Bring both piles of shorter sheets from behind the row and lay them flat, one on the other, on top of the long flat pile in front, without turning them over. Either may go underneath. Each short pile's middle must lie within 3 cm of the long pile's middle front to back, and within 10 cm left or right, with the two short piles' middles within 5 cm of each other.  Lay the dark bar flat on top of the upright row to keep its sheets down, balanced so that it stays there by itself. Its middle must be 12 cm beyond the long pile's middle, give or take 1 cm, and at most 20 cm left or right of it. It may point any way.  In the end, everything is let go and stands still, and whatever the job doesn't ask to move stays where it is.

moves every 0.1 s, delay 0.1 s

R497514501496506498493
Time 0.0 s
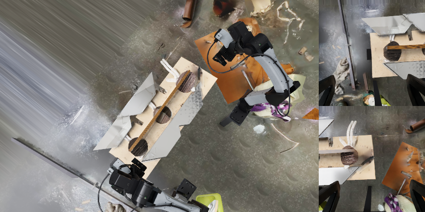C576 R571789393462588529560500580098 L465790255464588530562498578098

R494527501492512496493
R491538502488517495489
R489541505488520495492
R489540507488523495489
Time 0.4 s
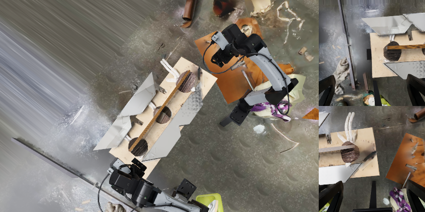C576 R570798392469592523566504575087 L465790255464588530562498578098

R489539507489524495493
R489539507489524495489
R489540506489524495492
R490540505488523494489
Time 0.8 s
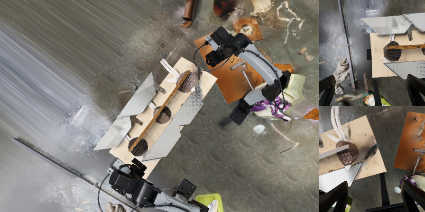C576 R566813393481597514582508556071 L465790255464588530562498578098

R490540504488523494493
R490541503488523494489
R490542502488523494492
R489542501487523494489
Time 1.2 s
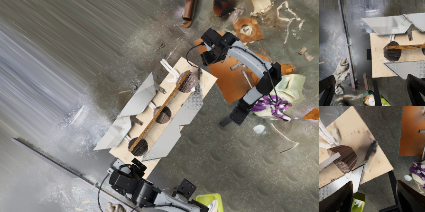C576 R564826395490599504593507536057 L465790255464588530562498578098

R489542500486523494492
R492529498490516496500
R493527495490515497485
R493524494490514497486
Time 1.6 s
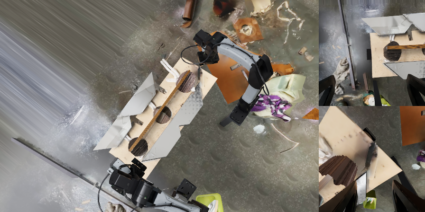C576 R561836397496600498598505520046 L465790255464588530562498578098

R493526494489514497493
R496521494490511497500
R497517494491510498500
R498514493492509498500
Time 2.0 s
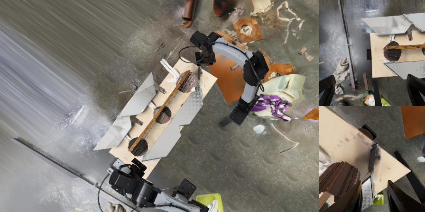C576 R559843397498600492600503509036 L465790255464588530562498578098

R498515493491508497500
R499515493492507497500
R499513494492507497500
R498510494493507498500
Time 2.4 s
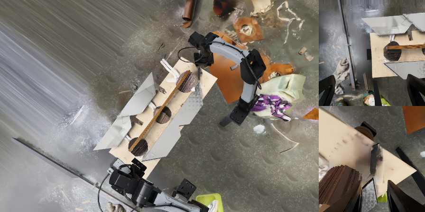C576 R558847396499599488600502503036 L465790255464588530562498578098

R499510494493507498500
R499509495493506498500
R500507495494505498500
R500504495494504499500
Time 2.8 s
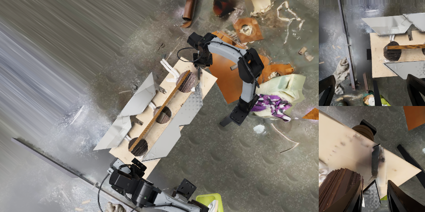C576 R557849396500599485600500498036 L465790255464588530562498578098

R501502495495503499500
R501501496496502499500
R501501496496502499500
R501501496496502499500
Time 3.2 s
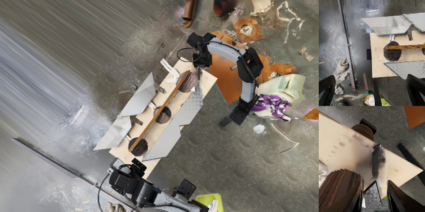C576 R557850396499599484600500497036 L465790255464588530562498578098

R502500496496502499500
R502499497497501499500
R502497497
R502497497
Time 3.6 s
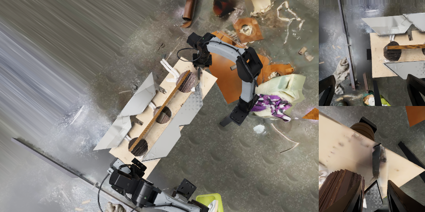C576 R557851396499598482600500496036 L465790255464588530562498578098

R503498497
R503499497
R502500498
hold
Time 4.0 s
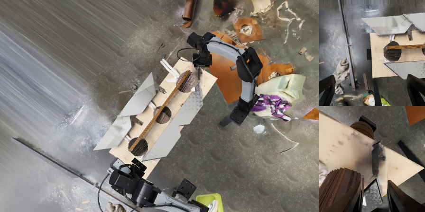C576 R557850395500598481600500496036 L465790255464588530562498578098

hold
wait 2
R500511501500501500500
R501520500
R501523500500502500500
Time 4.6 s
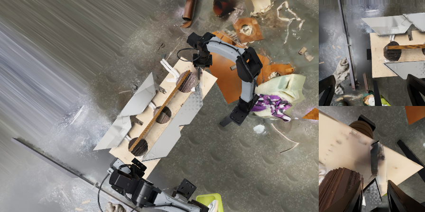C576 R557851395500598480600499496036 L465790255464588530562498578098

R501526501
R499524503502502502500
R498522504503502503500
R497518504503501503500
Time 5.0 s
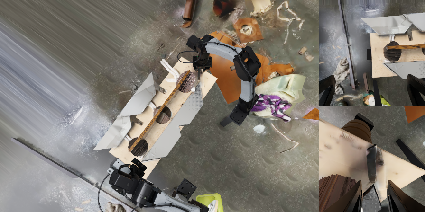C576 R559857394502598479600497494036 L465790255464588530562498578098

R497516504502501503500
R497516504502501502500
R498517503
R499518502
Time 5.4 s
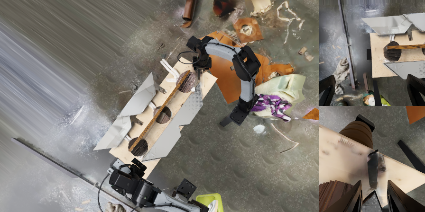C576 R558859394501598480600498494036 L465790255464588530562498578098

R499517502
R499514502
R498511502
R499508502
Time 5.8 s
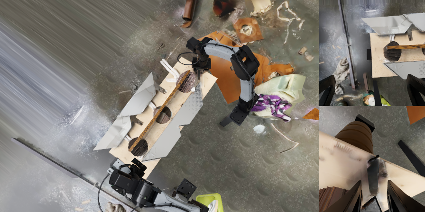C576 R558862394501598479600498494036 L465790255464588530562498578098

R499508501
R500508501
R500508501
R500506501
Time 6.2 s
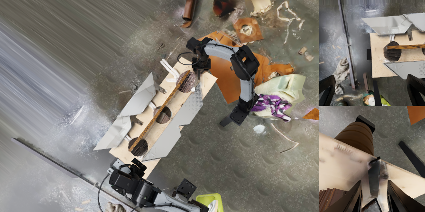C576 R558863395501598480600498494036 L465790255464588530562498578098

R499503502
R499501502
hold
hold
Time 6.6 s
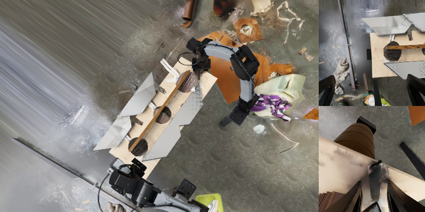C576 R558864395499598481600499493036 L465790255464588530562498578098

hold
hold
R501501499500500500484
R501501499500500500484
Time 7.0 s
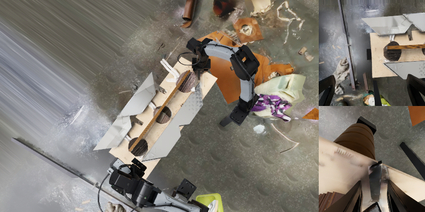C576 R558864395499598481600499493029 L465790255464588530562498578098

R500501499500500500472
R499499501500500500479
R499499501500500500487
R499499501500500500487
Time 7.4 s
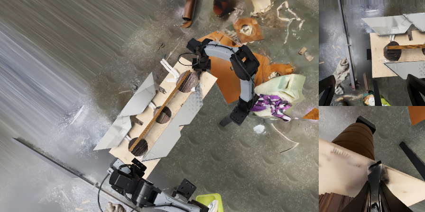C576 R558864395500598481600499493014 L465790255464588530562498578098

R499499501500500500487
R499484501500496500490
R499470501500492500490
R499459501502485501490
R501454498504478501490
R504452495506473501490
R505448495508471501490
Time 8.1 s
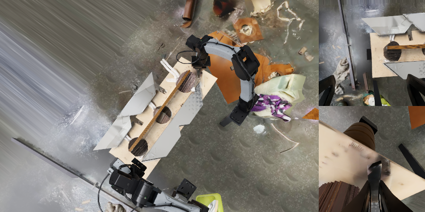C576 R557857396500598481600501506014 L465790255464588530562498578098

R503445496510469502490
R503446497510468501490
R504449496510468501490
R504451496511468500490
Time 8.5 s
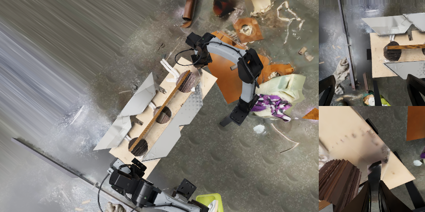C576 R555845396500599488595504532014 L465790255464588530562498578098

R502455493511468500490
R499457491511469501490
R496463488509468501490
R494468487507468501490
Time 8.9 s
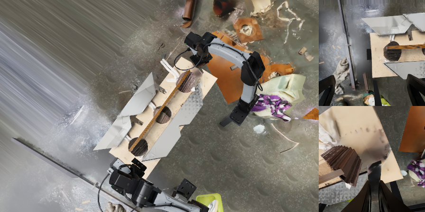C576 R553837394500600494584503554014 L465790255464588530562498578098

R490473485506468502490
R488477483506468502490
R485481480506468502490
R483482480506468503490
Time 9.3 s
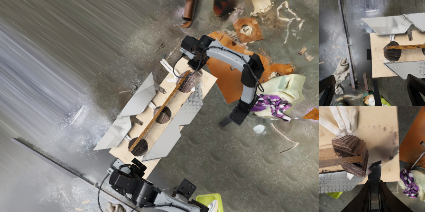C576 R549834389500600496566503575014 L465790255464588530562498578098

R482483480505469503490
R481485481505469503490
R480487481505469503490
R479490481505469502490
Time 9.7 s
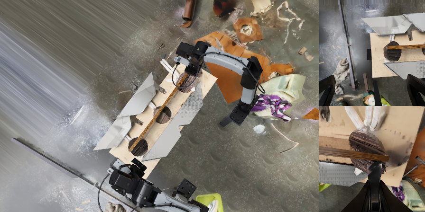C576 R543832382498600497542504591014 L465790255464588530562498578098

R478494481504469502490
R478496481504469502490
R479496483504469500490
R479494484505469500490
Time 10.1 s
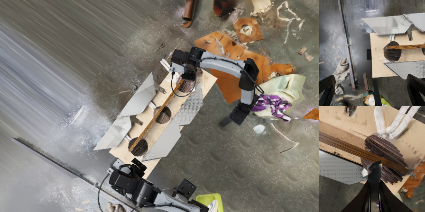C576 R537833375497600497515503599014 L465790255464588530562498578098

R480494486505469498490
R485495485505469496490
R488496486505469495490
R490497485506469494490
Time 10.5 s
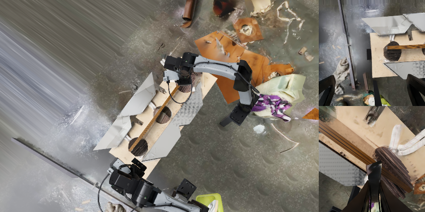C576 R529833370498600498488502599014 L465790255464588530562498578098

R491496485506469493490
R490496485506469493490
R490496486505469493490
R492497486505469493490
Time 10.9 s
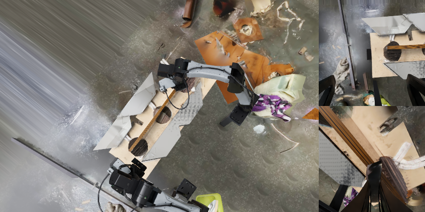C576 R524835364503600501461500592014 L465790255464588530562498578098

R492497486505469493490
R493497485506469492490
R493499486506470492490
R495501488506472492490
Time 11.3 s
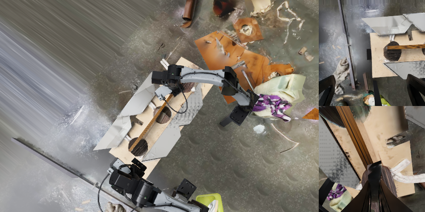C576 R519836359506600505438500578014 L465790255464588530562498578098

R500500493505478493490
R502500498506482494490
R503500500506486495490
R502501500506487496490
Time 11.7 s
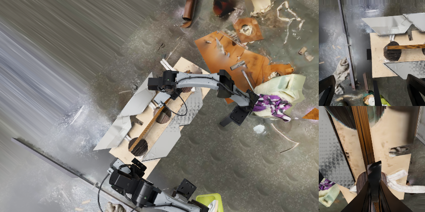C576 R517839356510599510424501565014 L465790255464588530562498578098

R502500499505490497490
R502501500504492497490
R502504500504494498490
R502504501504495498490
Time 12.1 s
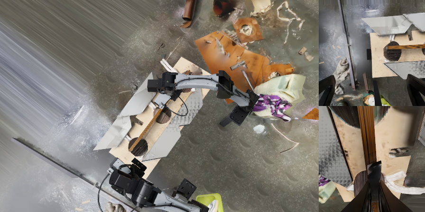C576 R517840356511599511421501561014 L465790255464588530562498578098

R502505500504495498490
R500505500503495499490
R499504500503495500490
R499503500503495500490
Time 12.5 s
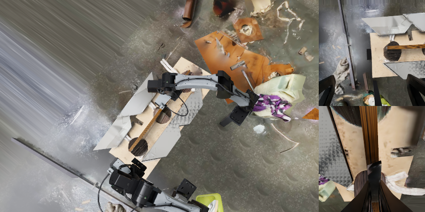C576 R517841356512599512421502561014 L465790255464588530562498578098

R499501500503495500490
R499501500503496500490
R499501500502496500490
R498501500502496500490
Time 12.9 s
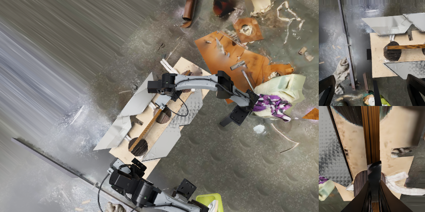C576 R518841356513598514420502559014 L465790255464588530562498578098

R498500500
R498500500
R498500500
hold
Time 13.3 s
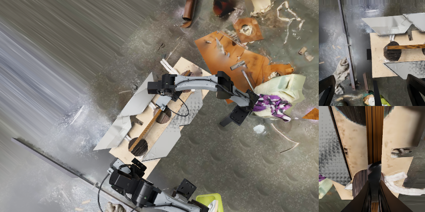C576 R518842356513598515418502557014 L465790255464588530562498578098

hold
R499500500500501501529 L496508508498508501500
R499500500500501501529 L492517516497515503500
R498489500500501504535 L489524524495522504500
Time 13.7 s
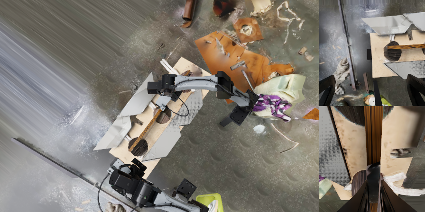C576 R517842356512598515418501557030 L465791255464588531564499577098

R500476500501501506513 L486528529495525504500
R497466500500501509508 L484525531496527506500
R494458500500501512500 L484524531497528507500
R482458498494499516514 L485524532498529507500
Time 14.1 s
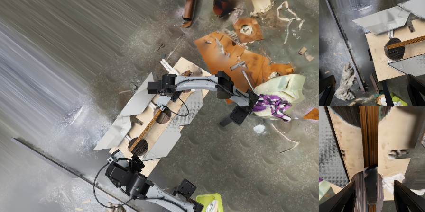C576 R516841356510598515418499557054 L461800262470590531579505561098

R472462496489498519514 L486524533498530506500
R464470494485497521520 L486525534498530506500
R460477492481496521514 L487525533498530506500
R457483492479496521524 L489526532498530506500
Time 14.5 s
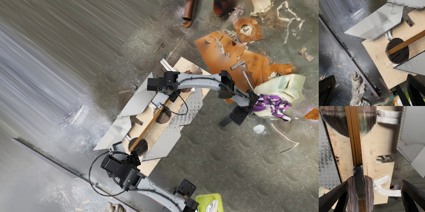C576 R508835355493600507417490555080 L456809270475590534593512535098

R453487490479495521518 L489526532497530505500
R454497489479494521509 L490527532497530505500
R455506488479494521500 L490528531497530505500
R458512489479494521500 L490528532498529505500
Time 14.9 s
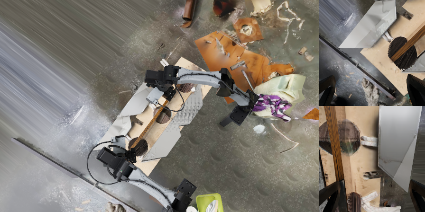C576 R498833354478597493418485555097 L453817277481592535598516512098

R459514491479495522500 L489529533499529505500
R458512491480495525500 L489532534499530505500
R456509492480495527500 L488532534499530505500
R464496493485495523500 L491518527501522505500
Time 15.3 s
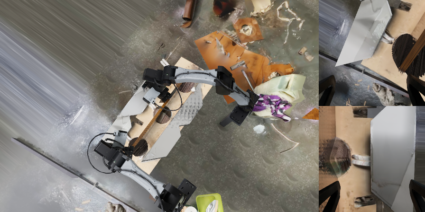C576 R489846352464590474418483555097 L449830285489594533597518481098

R471483495489496519500 L491514526501521505500
R479479496493497514500 L492511525502519505500
R488484496494498509500 L492514525501519504500
R493487497495498506500 L496512519501515502500
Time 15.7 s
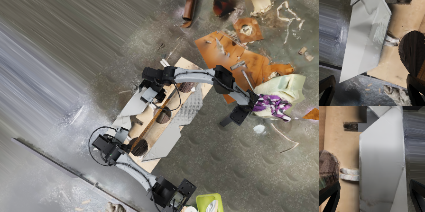C576 R483845351454583469420476555097 L447836290490594533591522465098

R495488498495498505500 L497510517502513501500
R496488499496499504500 L496506516502512502500
R497490500497499503500 L496506517502511502500
R498492500 L498507516502510501500
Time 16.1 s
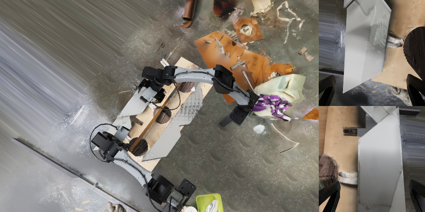C576 R482844351452581466420476555097 L445840293492594532587523456098

R498493499 L499507514502509500500
R498493500 L499506513502508500500
R498494500 L498506514502508500500
R498494501 L499506514501508499500
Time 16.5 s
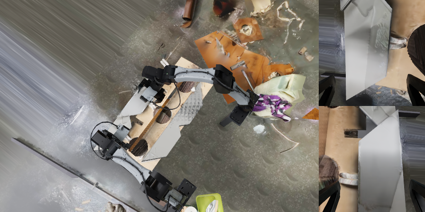C576 R482844350452580464420477555097 L444843294492594532584523451098

R498494501 L500504513502507499500
R499495501 L502502510502505499500
R500498500 L503500507502504498500
L503500507502503498500
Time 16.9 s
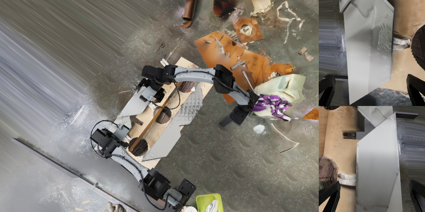C576 R482842351451580464420476555097 L443844296493594532582524447098

L503500507502503498500
L503500507502503498500
L504500506502503498500
L504501504
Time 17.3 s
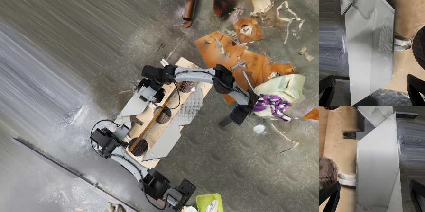C576 R482842351451580464420475555097 L443844297493594533581525446098

L503501502
hold
hold
hold
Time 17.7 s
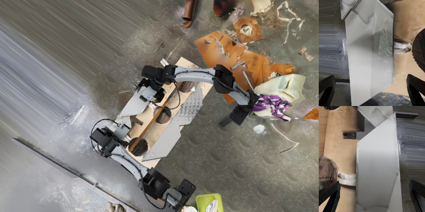C576 R482842351451580464420475555097 L444844298495594535580524445098

hold
R494506493 L501509501
R488512486 L501519503
R487512488 L502520502
R484520485500502499500 L503523501
R483529487500503498500 L503522500
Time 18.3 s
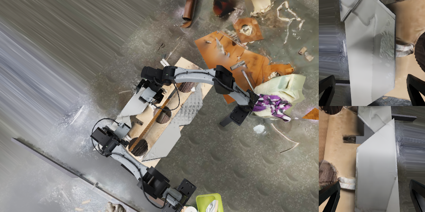C576 R480840348450579464420474554097 L444846299495593535579525445098

R483535490500504497500 L502519500
R486534494500504496500 L503516498
R488533497500503497500 L502517498498498499500
R489530500500503498500 L502518498498497499500
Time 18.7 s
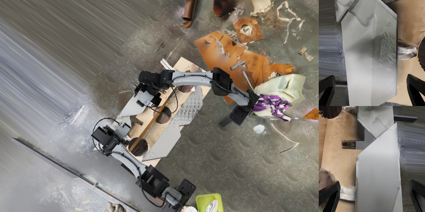C576 R477844345450579464420474554097 L444849300495593535579526444098

R490531500500503498500 L503519499498497499500
R491530500500502497500 L503517497498497498500
R493532500500502497500 L502516496498497498500
R493533500500502497500 L501516496498497499500
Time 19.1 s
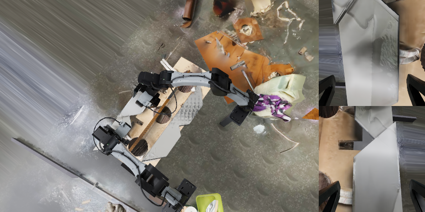C576 R476845345449579465421473555097 L444851301495593535579526444098

R493533501500502497500 L501517497498497499500
R494535501500502497500 L502517497498497499500
R495534501500502496500 L503515496498497498500
R496531500500502496500 L503513495498497498500
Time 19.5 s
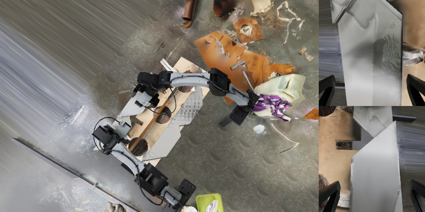C576 R475846345449578465421473555097 L444853302495593536579526444098

R497530500500502496500 L503512494498497498500
R497528500500502496500 L503511494498497499500
R497528500500502497500 L503511494498497498500
R497528500500502496500 L502509495498497499500
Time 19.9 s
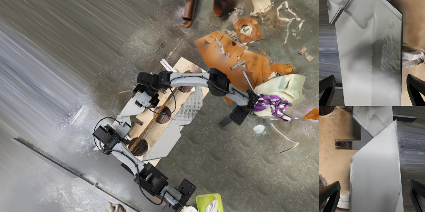C576 R474848345449578465421473555097 L445855302496594535579524444098

R498525500500502496500 L500504497
R500518499500501497500 L499502497
R500505499 L499501498
R499497499 L498499498
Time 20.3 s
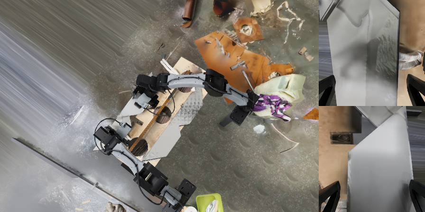C576 R474855345452580466421476556097 L445856301496594535580524446098

R500497499 L499499499
R501498500
R501498500
R501498499
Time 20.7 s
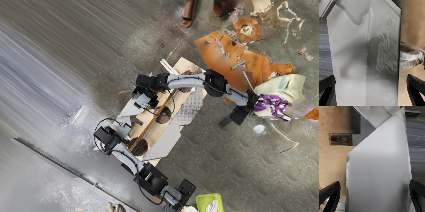C576 R474855345451580466421475556097 L444856301495594534581524446098

R501498500
R501499500
R501499500
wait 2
R498500502500501500500 L497499503
R494502505500503500500 L493500506
R492502507 L490501508
R489503508 L488501510
R488504509 L488501510
R491508510 L489500508
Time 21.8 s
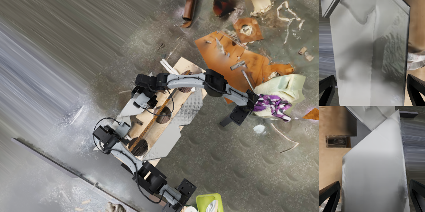C576 R472853346449579466422474557097 L443857302495594534580524446098

R496512508500501497500 L492500506
R497512507 L495501504
R498513506499501497500 L495502505499500499500
R498514506498501496500 L495505506499500497500
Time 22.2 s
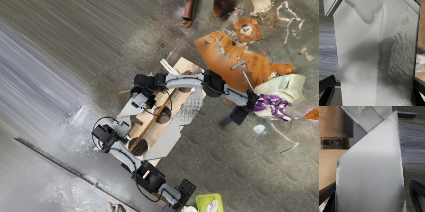C576 R470854346449579466422474557097 L441858303495594534580524446098

R498514506498501496500 L495504506
R499513506497501494500 L497504504497500496500
R501512506495501492500 L498502504497500494500
R502511506494501491500 L497501504496500493500
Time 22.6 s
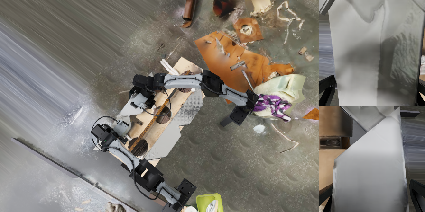C576 R469856346452580465421477557098 L441860304498595531581519445098

R503511506493501491500 L499501503496500492500
R504510506494501492500 L499500503498500495500
R504509506495501494500 L499499503499500497500
R505508506496502496500 L498498503
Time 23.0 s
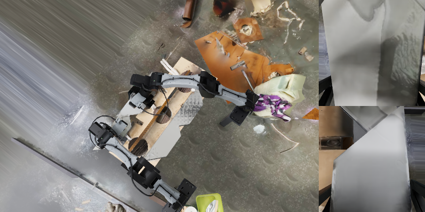C576 R469857345456582463420483557098 L441861304503596527582513444098

R504508506496502496500 L497497504
R504508506496501497500 L497497504
R504507506497501497500 L497497504
R503506504 L497497504
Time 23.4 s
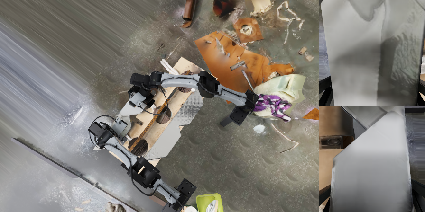C576 R469858346457582461420485558098 L441861304504596526582512444098

R501503501 L497497504
L498497503
R499499498 L499498503
R499498498 L500499502
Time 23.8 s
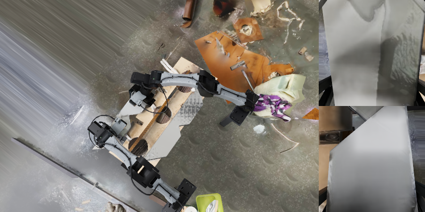C576 R470859348458582461420488559098 L440861304504596526582512444098

R499498498 L499499502
R499499498 L500499502
R499499498
R499498498
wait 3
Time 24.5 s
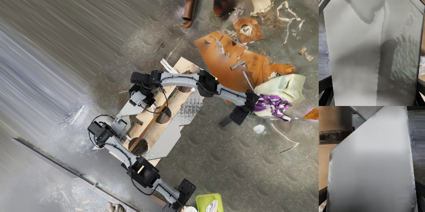C576 R470859348458582461420488559098 L441860304505596527582512444098

hold
R499499500500500501460 L500500500500500500460
R499499501500500501460 L500500500500500500460
R499499501500500501460 L499500500500500500460
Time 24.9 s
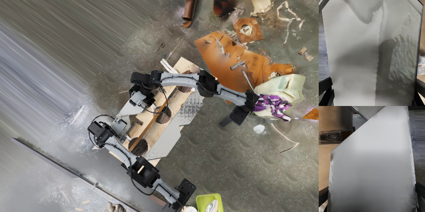C576 R470859348459582461420488559095 L441860304505596527582512444094

R499499500500500501460 L500500500500500500460
R499499500500500501460 L500500499500500500460
R499496500
R499493500
R499484500 L500499500
R499475500
R503464505 L500496500
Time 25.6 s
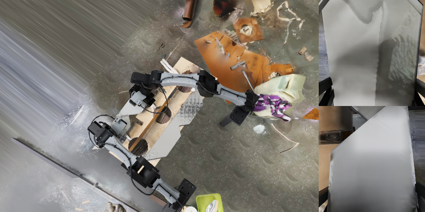C576 R470859348459582461420489559095 L441860304505596527582512444094

R506453509 L500494500
R513449517501500503490 L500487500
R519446526501500505490 L499480501
R521442529501499506490 L499476501
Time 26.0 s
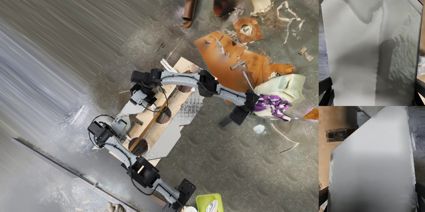C576 R474858350464584460420494560095 L441860304505596527582511444094

R527432534501499508490 L498461497
R519435523501498509490 L498465497
R524432522501497509490 L500455492
R527430522500496509490 L502446487
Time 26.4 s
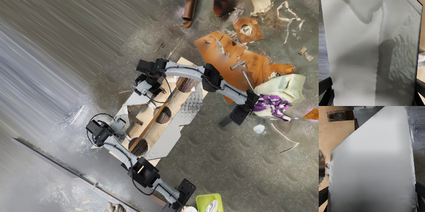C576 R480852361463585462422494562095 L440855305505596527582511444094

R535429526500495508490 L502434483
R528435515499495508490 L501443485
R519444507499496509490 L513447482
R510453495499496508490 L527452479
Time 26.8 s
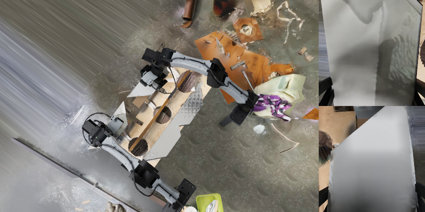C576 R487843371463585463422493562095 L439845303505596527583511446094

R505459487498495508490 L531451479
R503461485498495508490 L539454480502502502490
R502460486499495508490 L544462482503502503490
R502462488499496508490 L551473483503502503490
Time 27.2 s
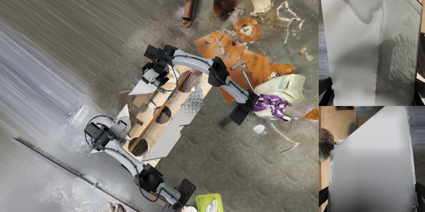C576 R489841372463584462421493561095 L448838296507597524583507445094

R501466491500498507490 L536477492504501504490
R500475496500499505490 L532478495505501505490
R500488500 L529479496506499507490
R500502502 L539481491505499506490
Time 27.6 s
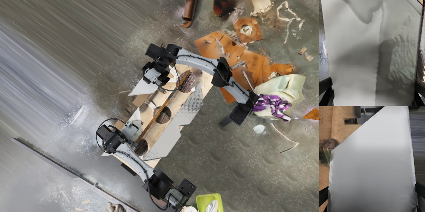C576 R489831369458582460420488559095 L460837294509597523582506444094

R498506504 L531480493504500505490
R497506504 L531480496505500506490
R497505504 L532484496505499506490
R497505504 L541487492504498505490
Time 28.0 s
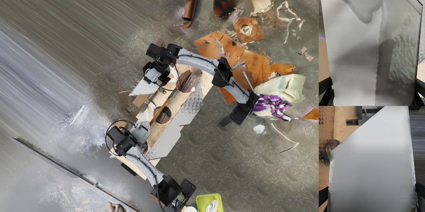C576 R490831368459582460420488559095 L472836292508597525582507443094

R497505504 L532486495503499505490
R498506504 L530486500504499505490
R498508503 L530488503504498505490
R499509502 L537492502504498505490
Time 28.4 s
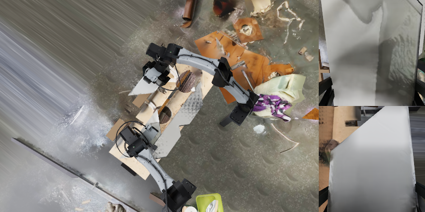C576 R489830369458581460420487559095 L484836291509597524582506443094

R499508502 L529490502504499505490
R500506502 L528490506505499505490
R500503501 L527491510505498506490
L533493511505498506490
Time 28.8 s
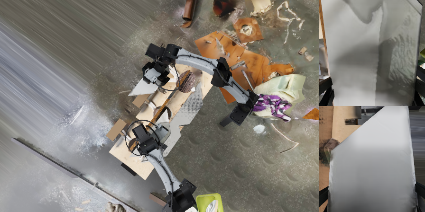C576 R489832369459582460420489559095 L495836292510597523580506441094

L526492508505498505490
L525491509506497504490
L524492511506496505490
L531493514506497506490
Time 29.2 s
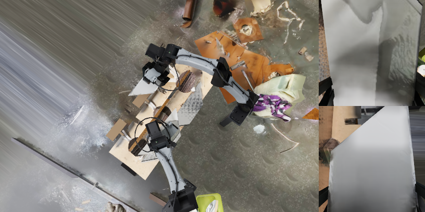C576 R489832369459582460420488559095 L506838295510597521580505440094

L525491512507498505490
L521499512507497504490
L517506513507496504490
L518510515507497505490
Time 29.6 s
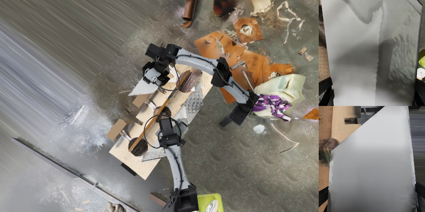C576 R489832369459582460420488559095 L517840298509597520579505439094

L516519516507498504490
L508529518507497504490
L500530516506496504490
L497531517506497505490
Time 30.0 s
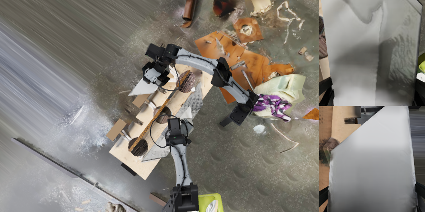C576 R489832369459582460420488559095 L524848300509597521579506438094

L496524519508498505490
L497520520509499505490
L496517519508499504490
L496513518507499504490
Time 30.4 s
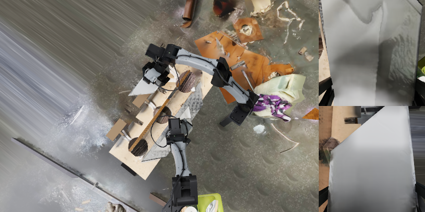C576 R489833369459582460420489559095 L524858302508597521580506440094

L495510517507499504490
L495506514506499504490
L495505512506499504490
L496505511505499504490
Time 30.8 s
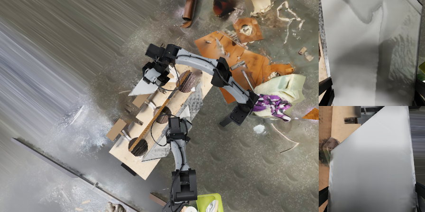C576 R489833369459582460420488559095 L524862304508597522580507440094

L496504511505500504490
L496505510505500504490
L496504511505500505490
L496503511505500505490
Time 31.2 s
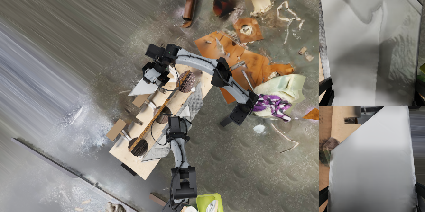C576 R489833369459582460420488559095 L524864306508597523580507440094

L496503509504500504490
L496502508504499504490
L496502507504499503490
L496502507504500503490
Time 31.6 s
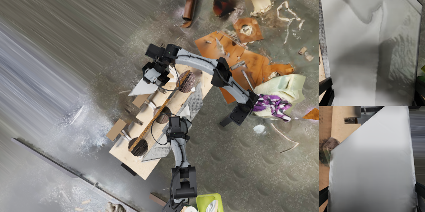C576 R489833369459582460420488559095 L524864306507597523580508440094

L496502507504500503490
L496502506504500503490
L496502505503500503490
L497502502502500503490
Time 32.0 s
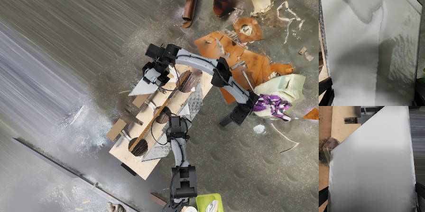C576 R489833369459582460420488559095 L524864308506596526580511441094

L497501500
L498501499
L498501498
L499501498
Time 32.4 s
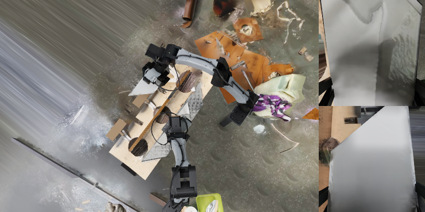C576 R489833369459582460420488559095 L523865309505596527580513441094

L499500497
L499500497
L499500497
L499500497
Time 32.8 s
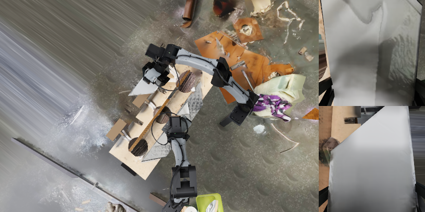C576 R489833369459582460420488559095 L523865309504596528580513441094

L500500497
L501500497
L501500497499500499514
L500500497
L500500497
L501500498
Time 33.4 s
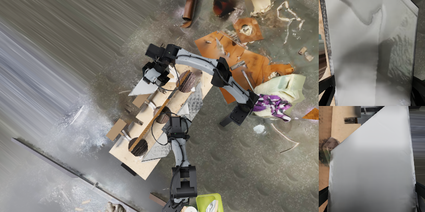C576 R489833369459582460420488559095 L523865309504596528579514441097

L501500498
L501500498
L500489494
L500478491
L497467487
L495460484
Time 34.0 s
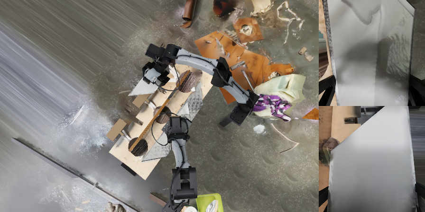C576 R489833369459582460420488559095 L523861307504596528580514441097

R506499495 L489461479
R513499490 L485463475
R518497486 L482464472
R511490490501500503490 L488473478
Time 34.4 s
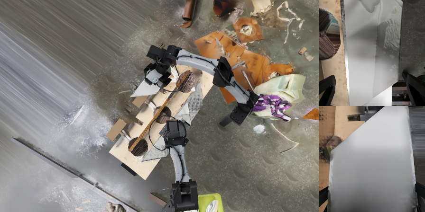C576 R493835367462583459420492559095 L519852302503596529581514443097

R507487481502500505490 L489476476498503499500
R507489471502500506490 L487477473498503499500
R514494461501500503490 L482473468498502499500
R508494468 L487478474499503499500
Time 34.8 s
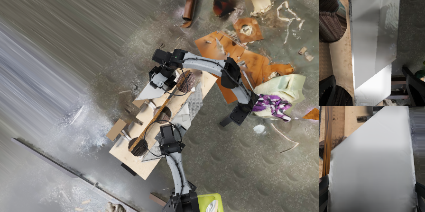C576 R499834361461583460420491559095 L513845294503596529581515443097

R505493471501500504490 L488481472499502498500
R506495473502501504490 L487484470501502496500
R513498468502502503490 L482482465502500496500
R508496474 L489487471502501496500
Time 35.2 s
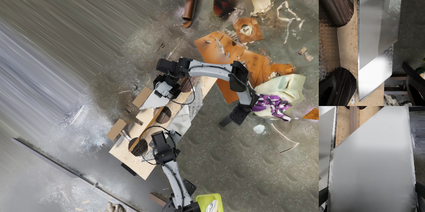C576 R505833350461583459419490558095 L506838286502595532583516446097

R506494472501501503490 L492490471501502495500
R506495472501502504490 L491493468501502494500
R511498468502502503490 L485491462502501494500
R508498474 L493492471501503495500
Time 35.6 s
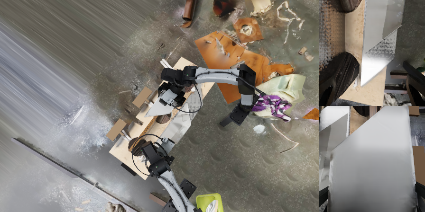C576 R510833340461582459418490557095 L499834278502593536585517451097

R505497473501501503490 L495491473502504494500
R505497473501502504490 L494491472502504493500
R510499468502503503490 L486487466504501493500
R506498474501502502490 L492486476504503495500
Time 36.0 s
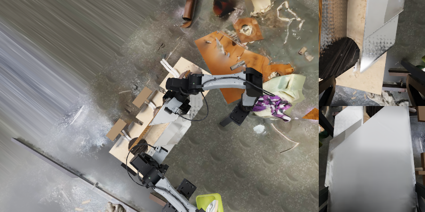C576 R516833330462583459418490556095 L492833267504593537588514454097

R505497473501502503490 L493482479506505496500
R504498473501503504490 L490480478507505496500
R509500469502504503490 L483479471507502495500
R505499474501503503490 L490483480505503495500
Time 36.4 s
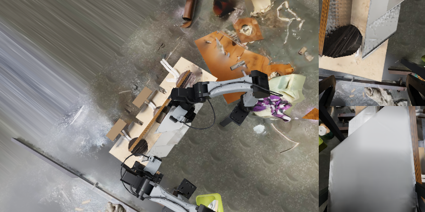C576 R523833320463583458417490555095 L486830258504591541590515458097

R501506475501503504490 L502489493504506495500
R498515478501504505490 L510492502503507495500
R499521478502505504490 L509493504502505495500
R495528481502504504490 L507493504502503496500
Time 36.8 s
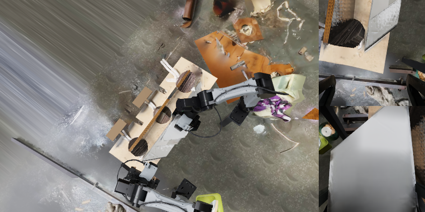C576 R529838309465584458416492554095 L483828253506590543589515457097

R487531487501504506490 L506493503502502496500
R481528495501504507490 L505494503502502496500
R478533498501504507490 L504497502501501497500
R478536497501503506490 L503499501
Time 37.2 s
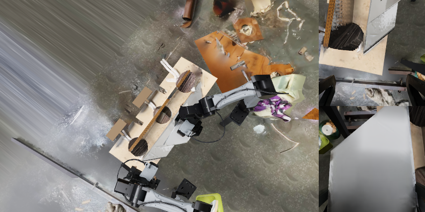C576 R531844306464583458417491555095 L484827254509589545588514455097

R480539497502503504490
R483530498502502503490
R482524498502502504490
R481521498501502505490
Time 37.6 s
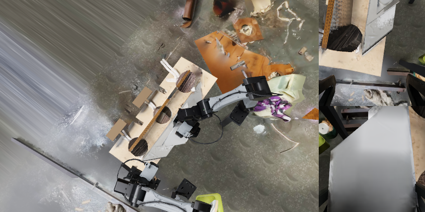C576 R529853306463583459417491556095 L485827254510589545589512455097

R482523498502502504490
R485522499502502502490
R487521500502502502490
R487519500502502502490
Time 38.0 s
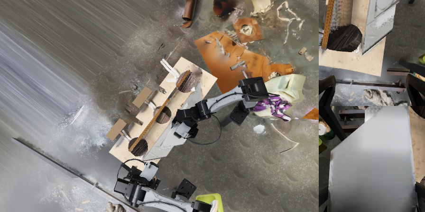C576 R527857305461582458418489556095 L485827254510589545589512455097

R487520501502502502490
R487521501502502502490
R487521501502502502490
R488520501502502502490
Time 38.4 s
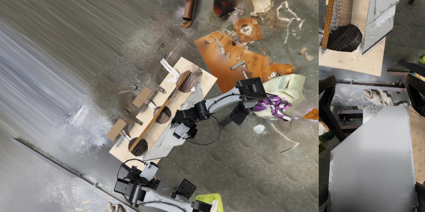C576 R526859305461582458418489556095 L485827254510589545589512455097

R489517502502502501490
R490515502502502501490
R490514502502502501490
R490513502502502501490
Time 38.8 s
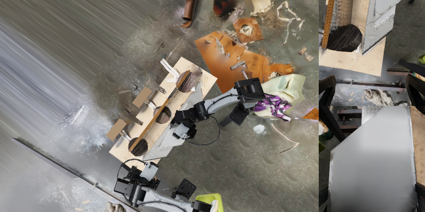C576 R526860305461582458418489556095 L485827254510589545589512455097

R490513502502502501490
R490512502502502501490
R491510502
R493504502
R495502501
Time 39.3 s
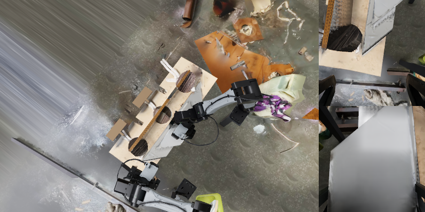C576 R524863305460582459418488556095 L485827254510589545589513455097

R497501501
hold
hold
hold
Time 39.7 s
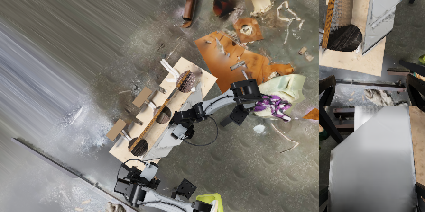C576 R523863305459582460419487557095 L485826254510589545588513455097

hold
hold
R502501500
R502501500
R502501500500499499514
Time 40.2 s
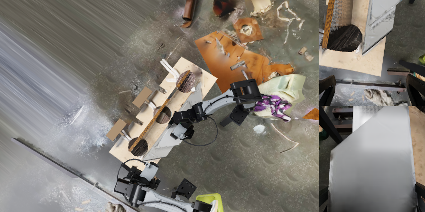C576 R523863305458582460419487557095 L485826254510589545588513455097

R503501500
R503501500
R505503501
R506504501
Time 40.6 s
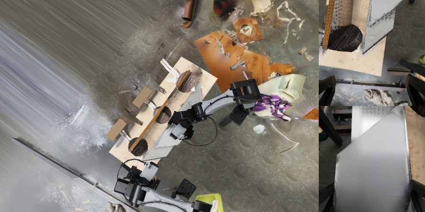C576 R522862305458581460419486557097 L485826254510589545588513455097

R506504501
R510496505
R514487509
R519480512
R522475515
R528471521
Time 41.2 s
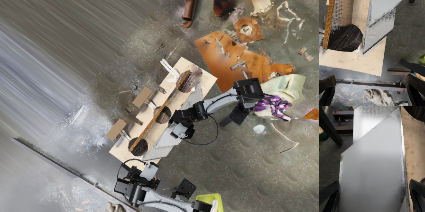C576 R522857307456580460419485557098 L485826254510589545588513455097

R537471524501499495500
R544469528501498493500
R548469530501497492500
R549469531500497491500
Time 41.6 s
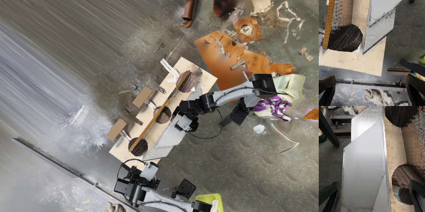C576 R528841316451578461422480559098 L485826254510589545588513455097

R549469529500496491500
R538479516500496492500
R528490505499495493500
R521502497499495493500
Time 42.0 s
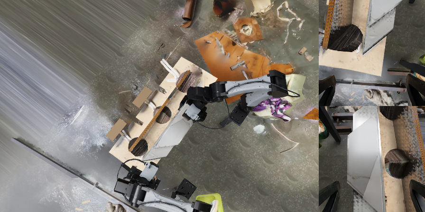C576 R535832325453580462422481559098 L485826254510589545588513455097

R516506496498496493500
R513504496498497495500
R511503496498498496500
R509502497499498497500
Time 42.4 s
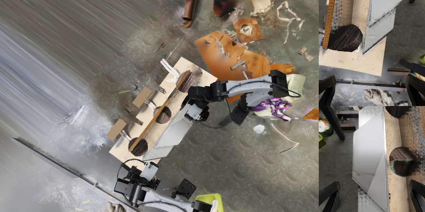C576 R538833324456581461420484557098 L485826254510589545588513455097

R506501498
R504500499
hold
hold
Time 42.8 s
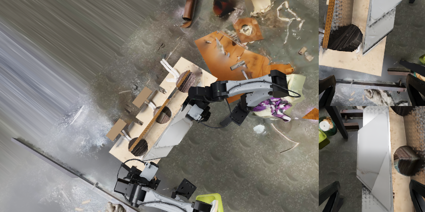C576 R540833324459582460418487556098 L485826254510589545588513455097

hold
hold
hold
hold
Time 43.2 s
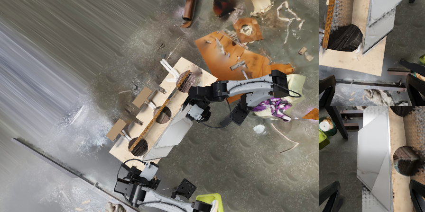C576 R540833324459582460418487556098 L485826254510589545588513455097

hold
hold
hold
hold
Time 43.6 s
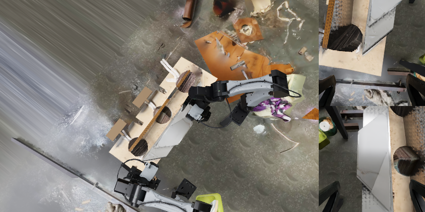C576 R540833324459582460418487556098 L485826254510589545588513455097

hold
hold
hold
hold
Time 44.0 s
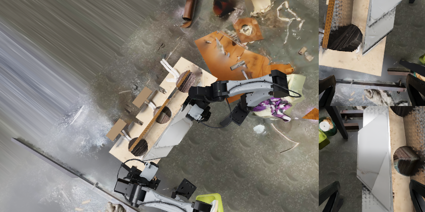C576 R540833324459582460418487556098 L485826254510589545588513455097

hold
hold
hold
hold
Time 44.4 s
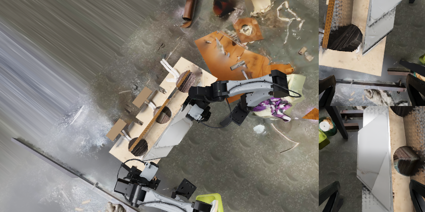C576 R540833324459582460418487556098 L485826254510589545588513455097

done
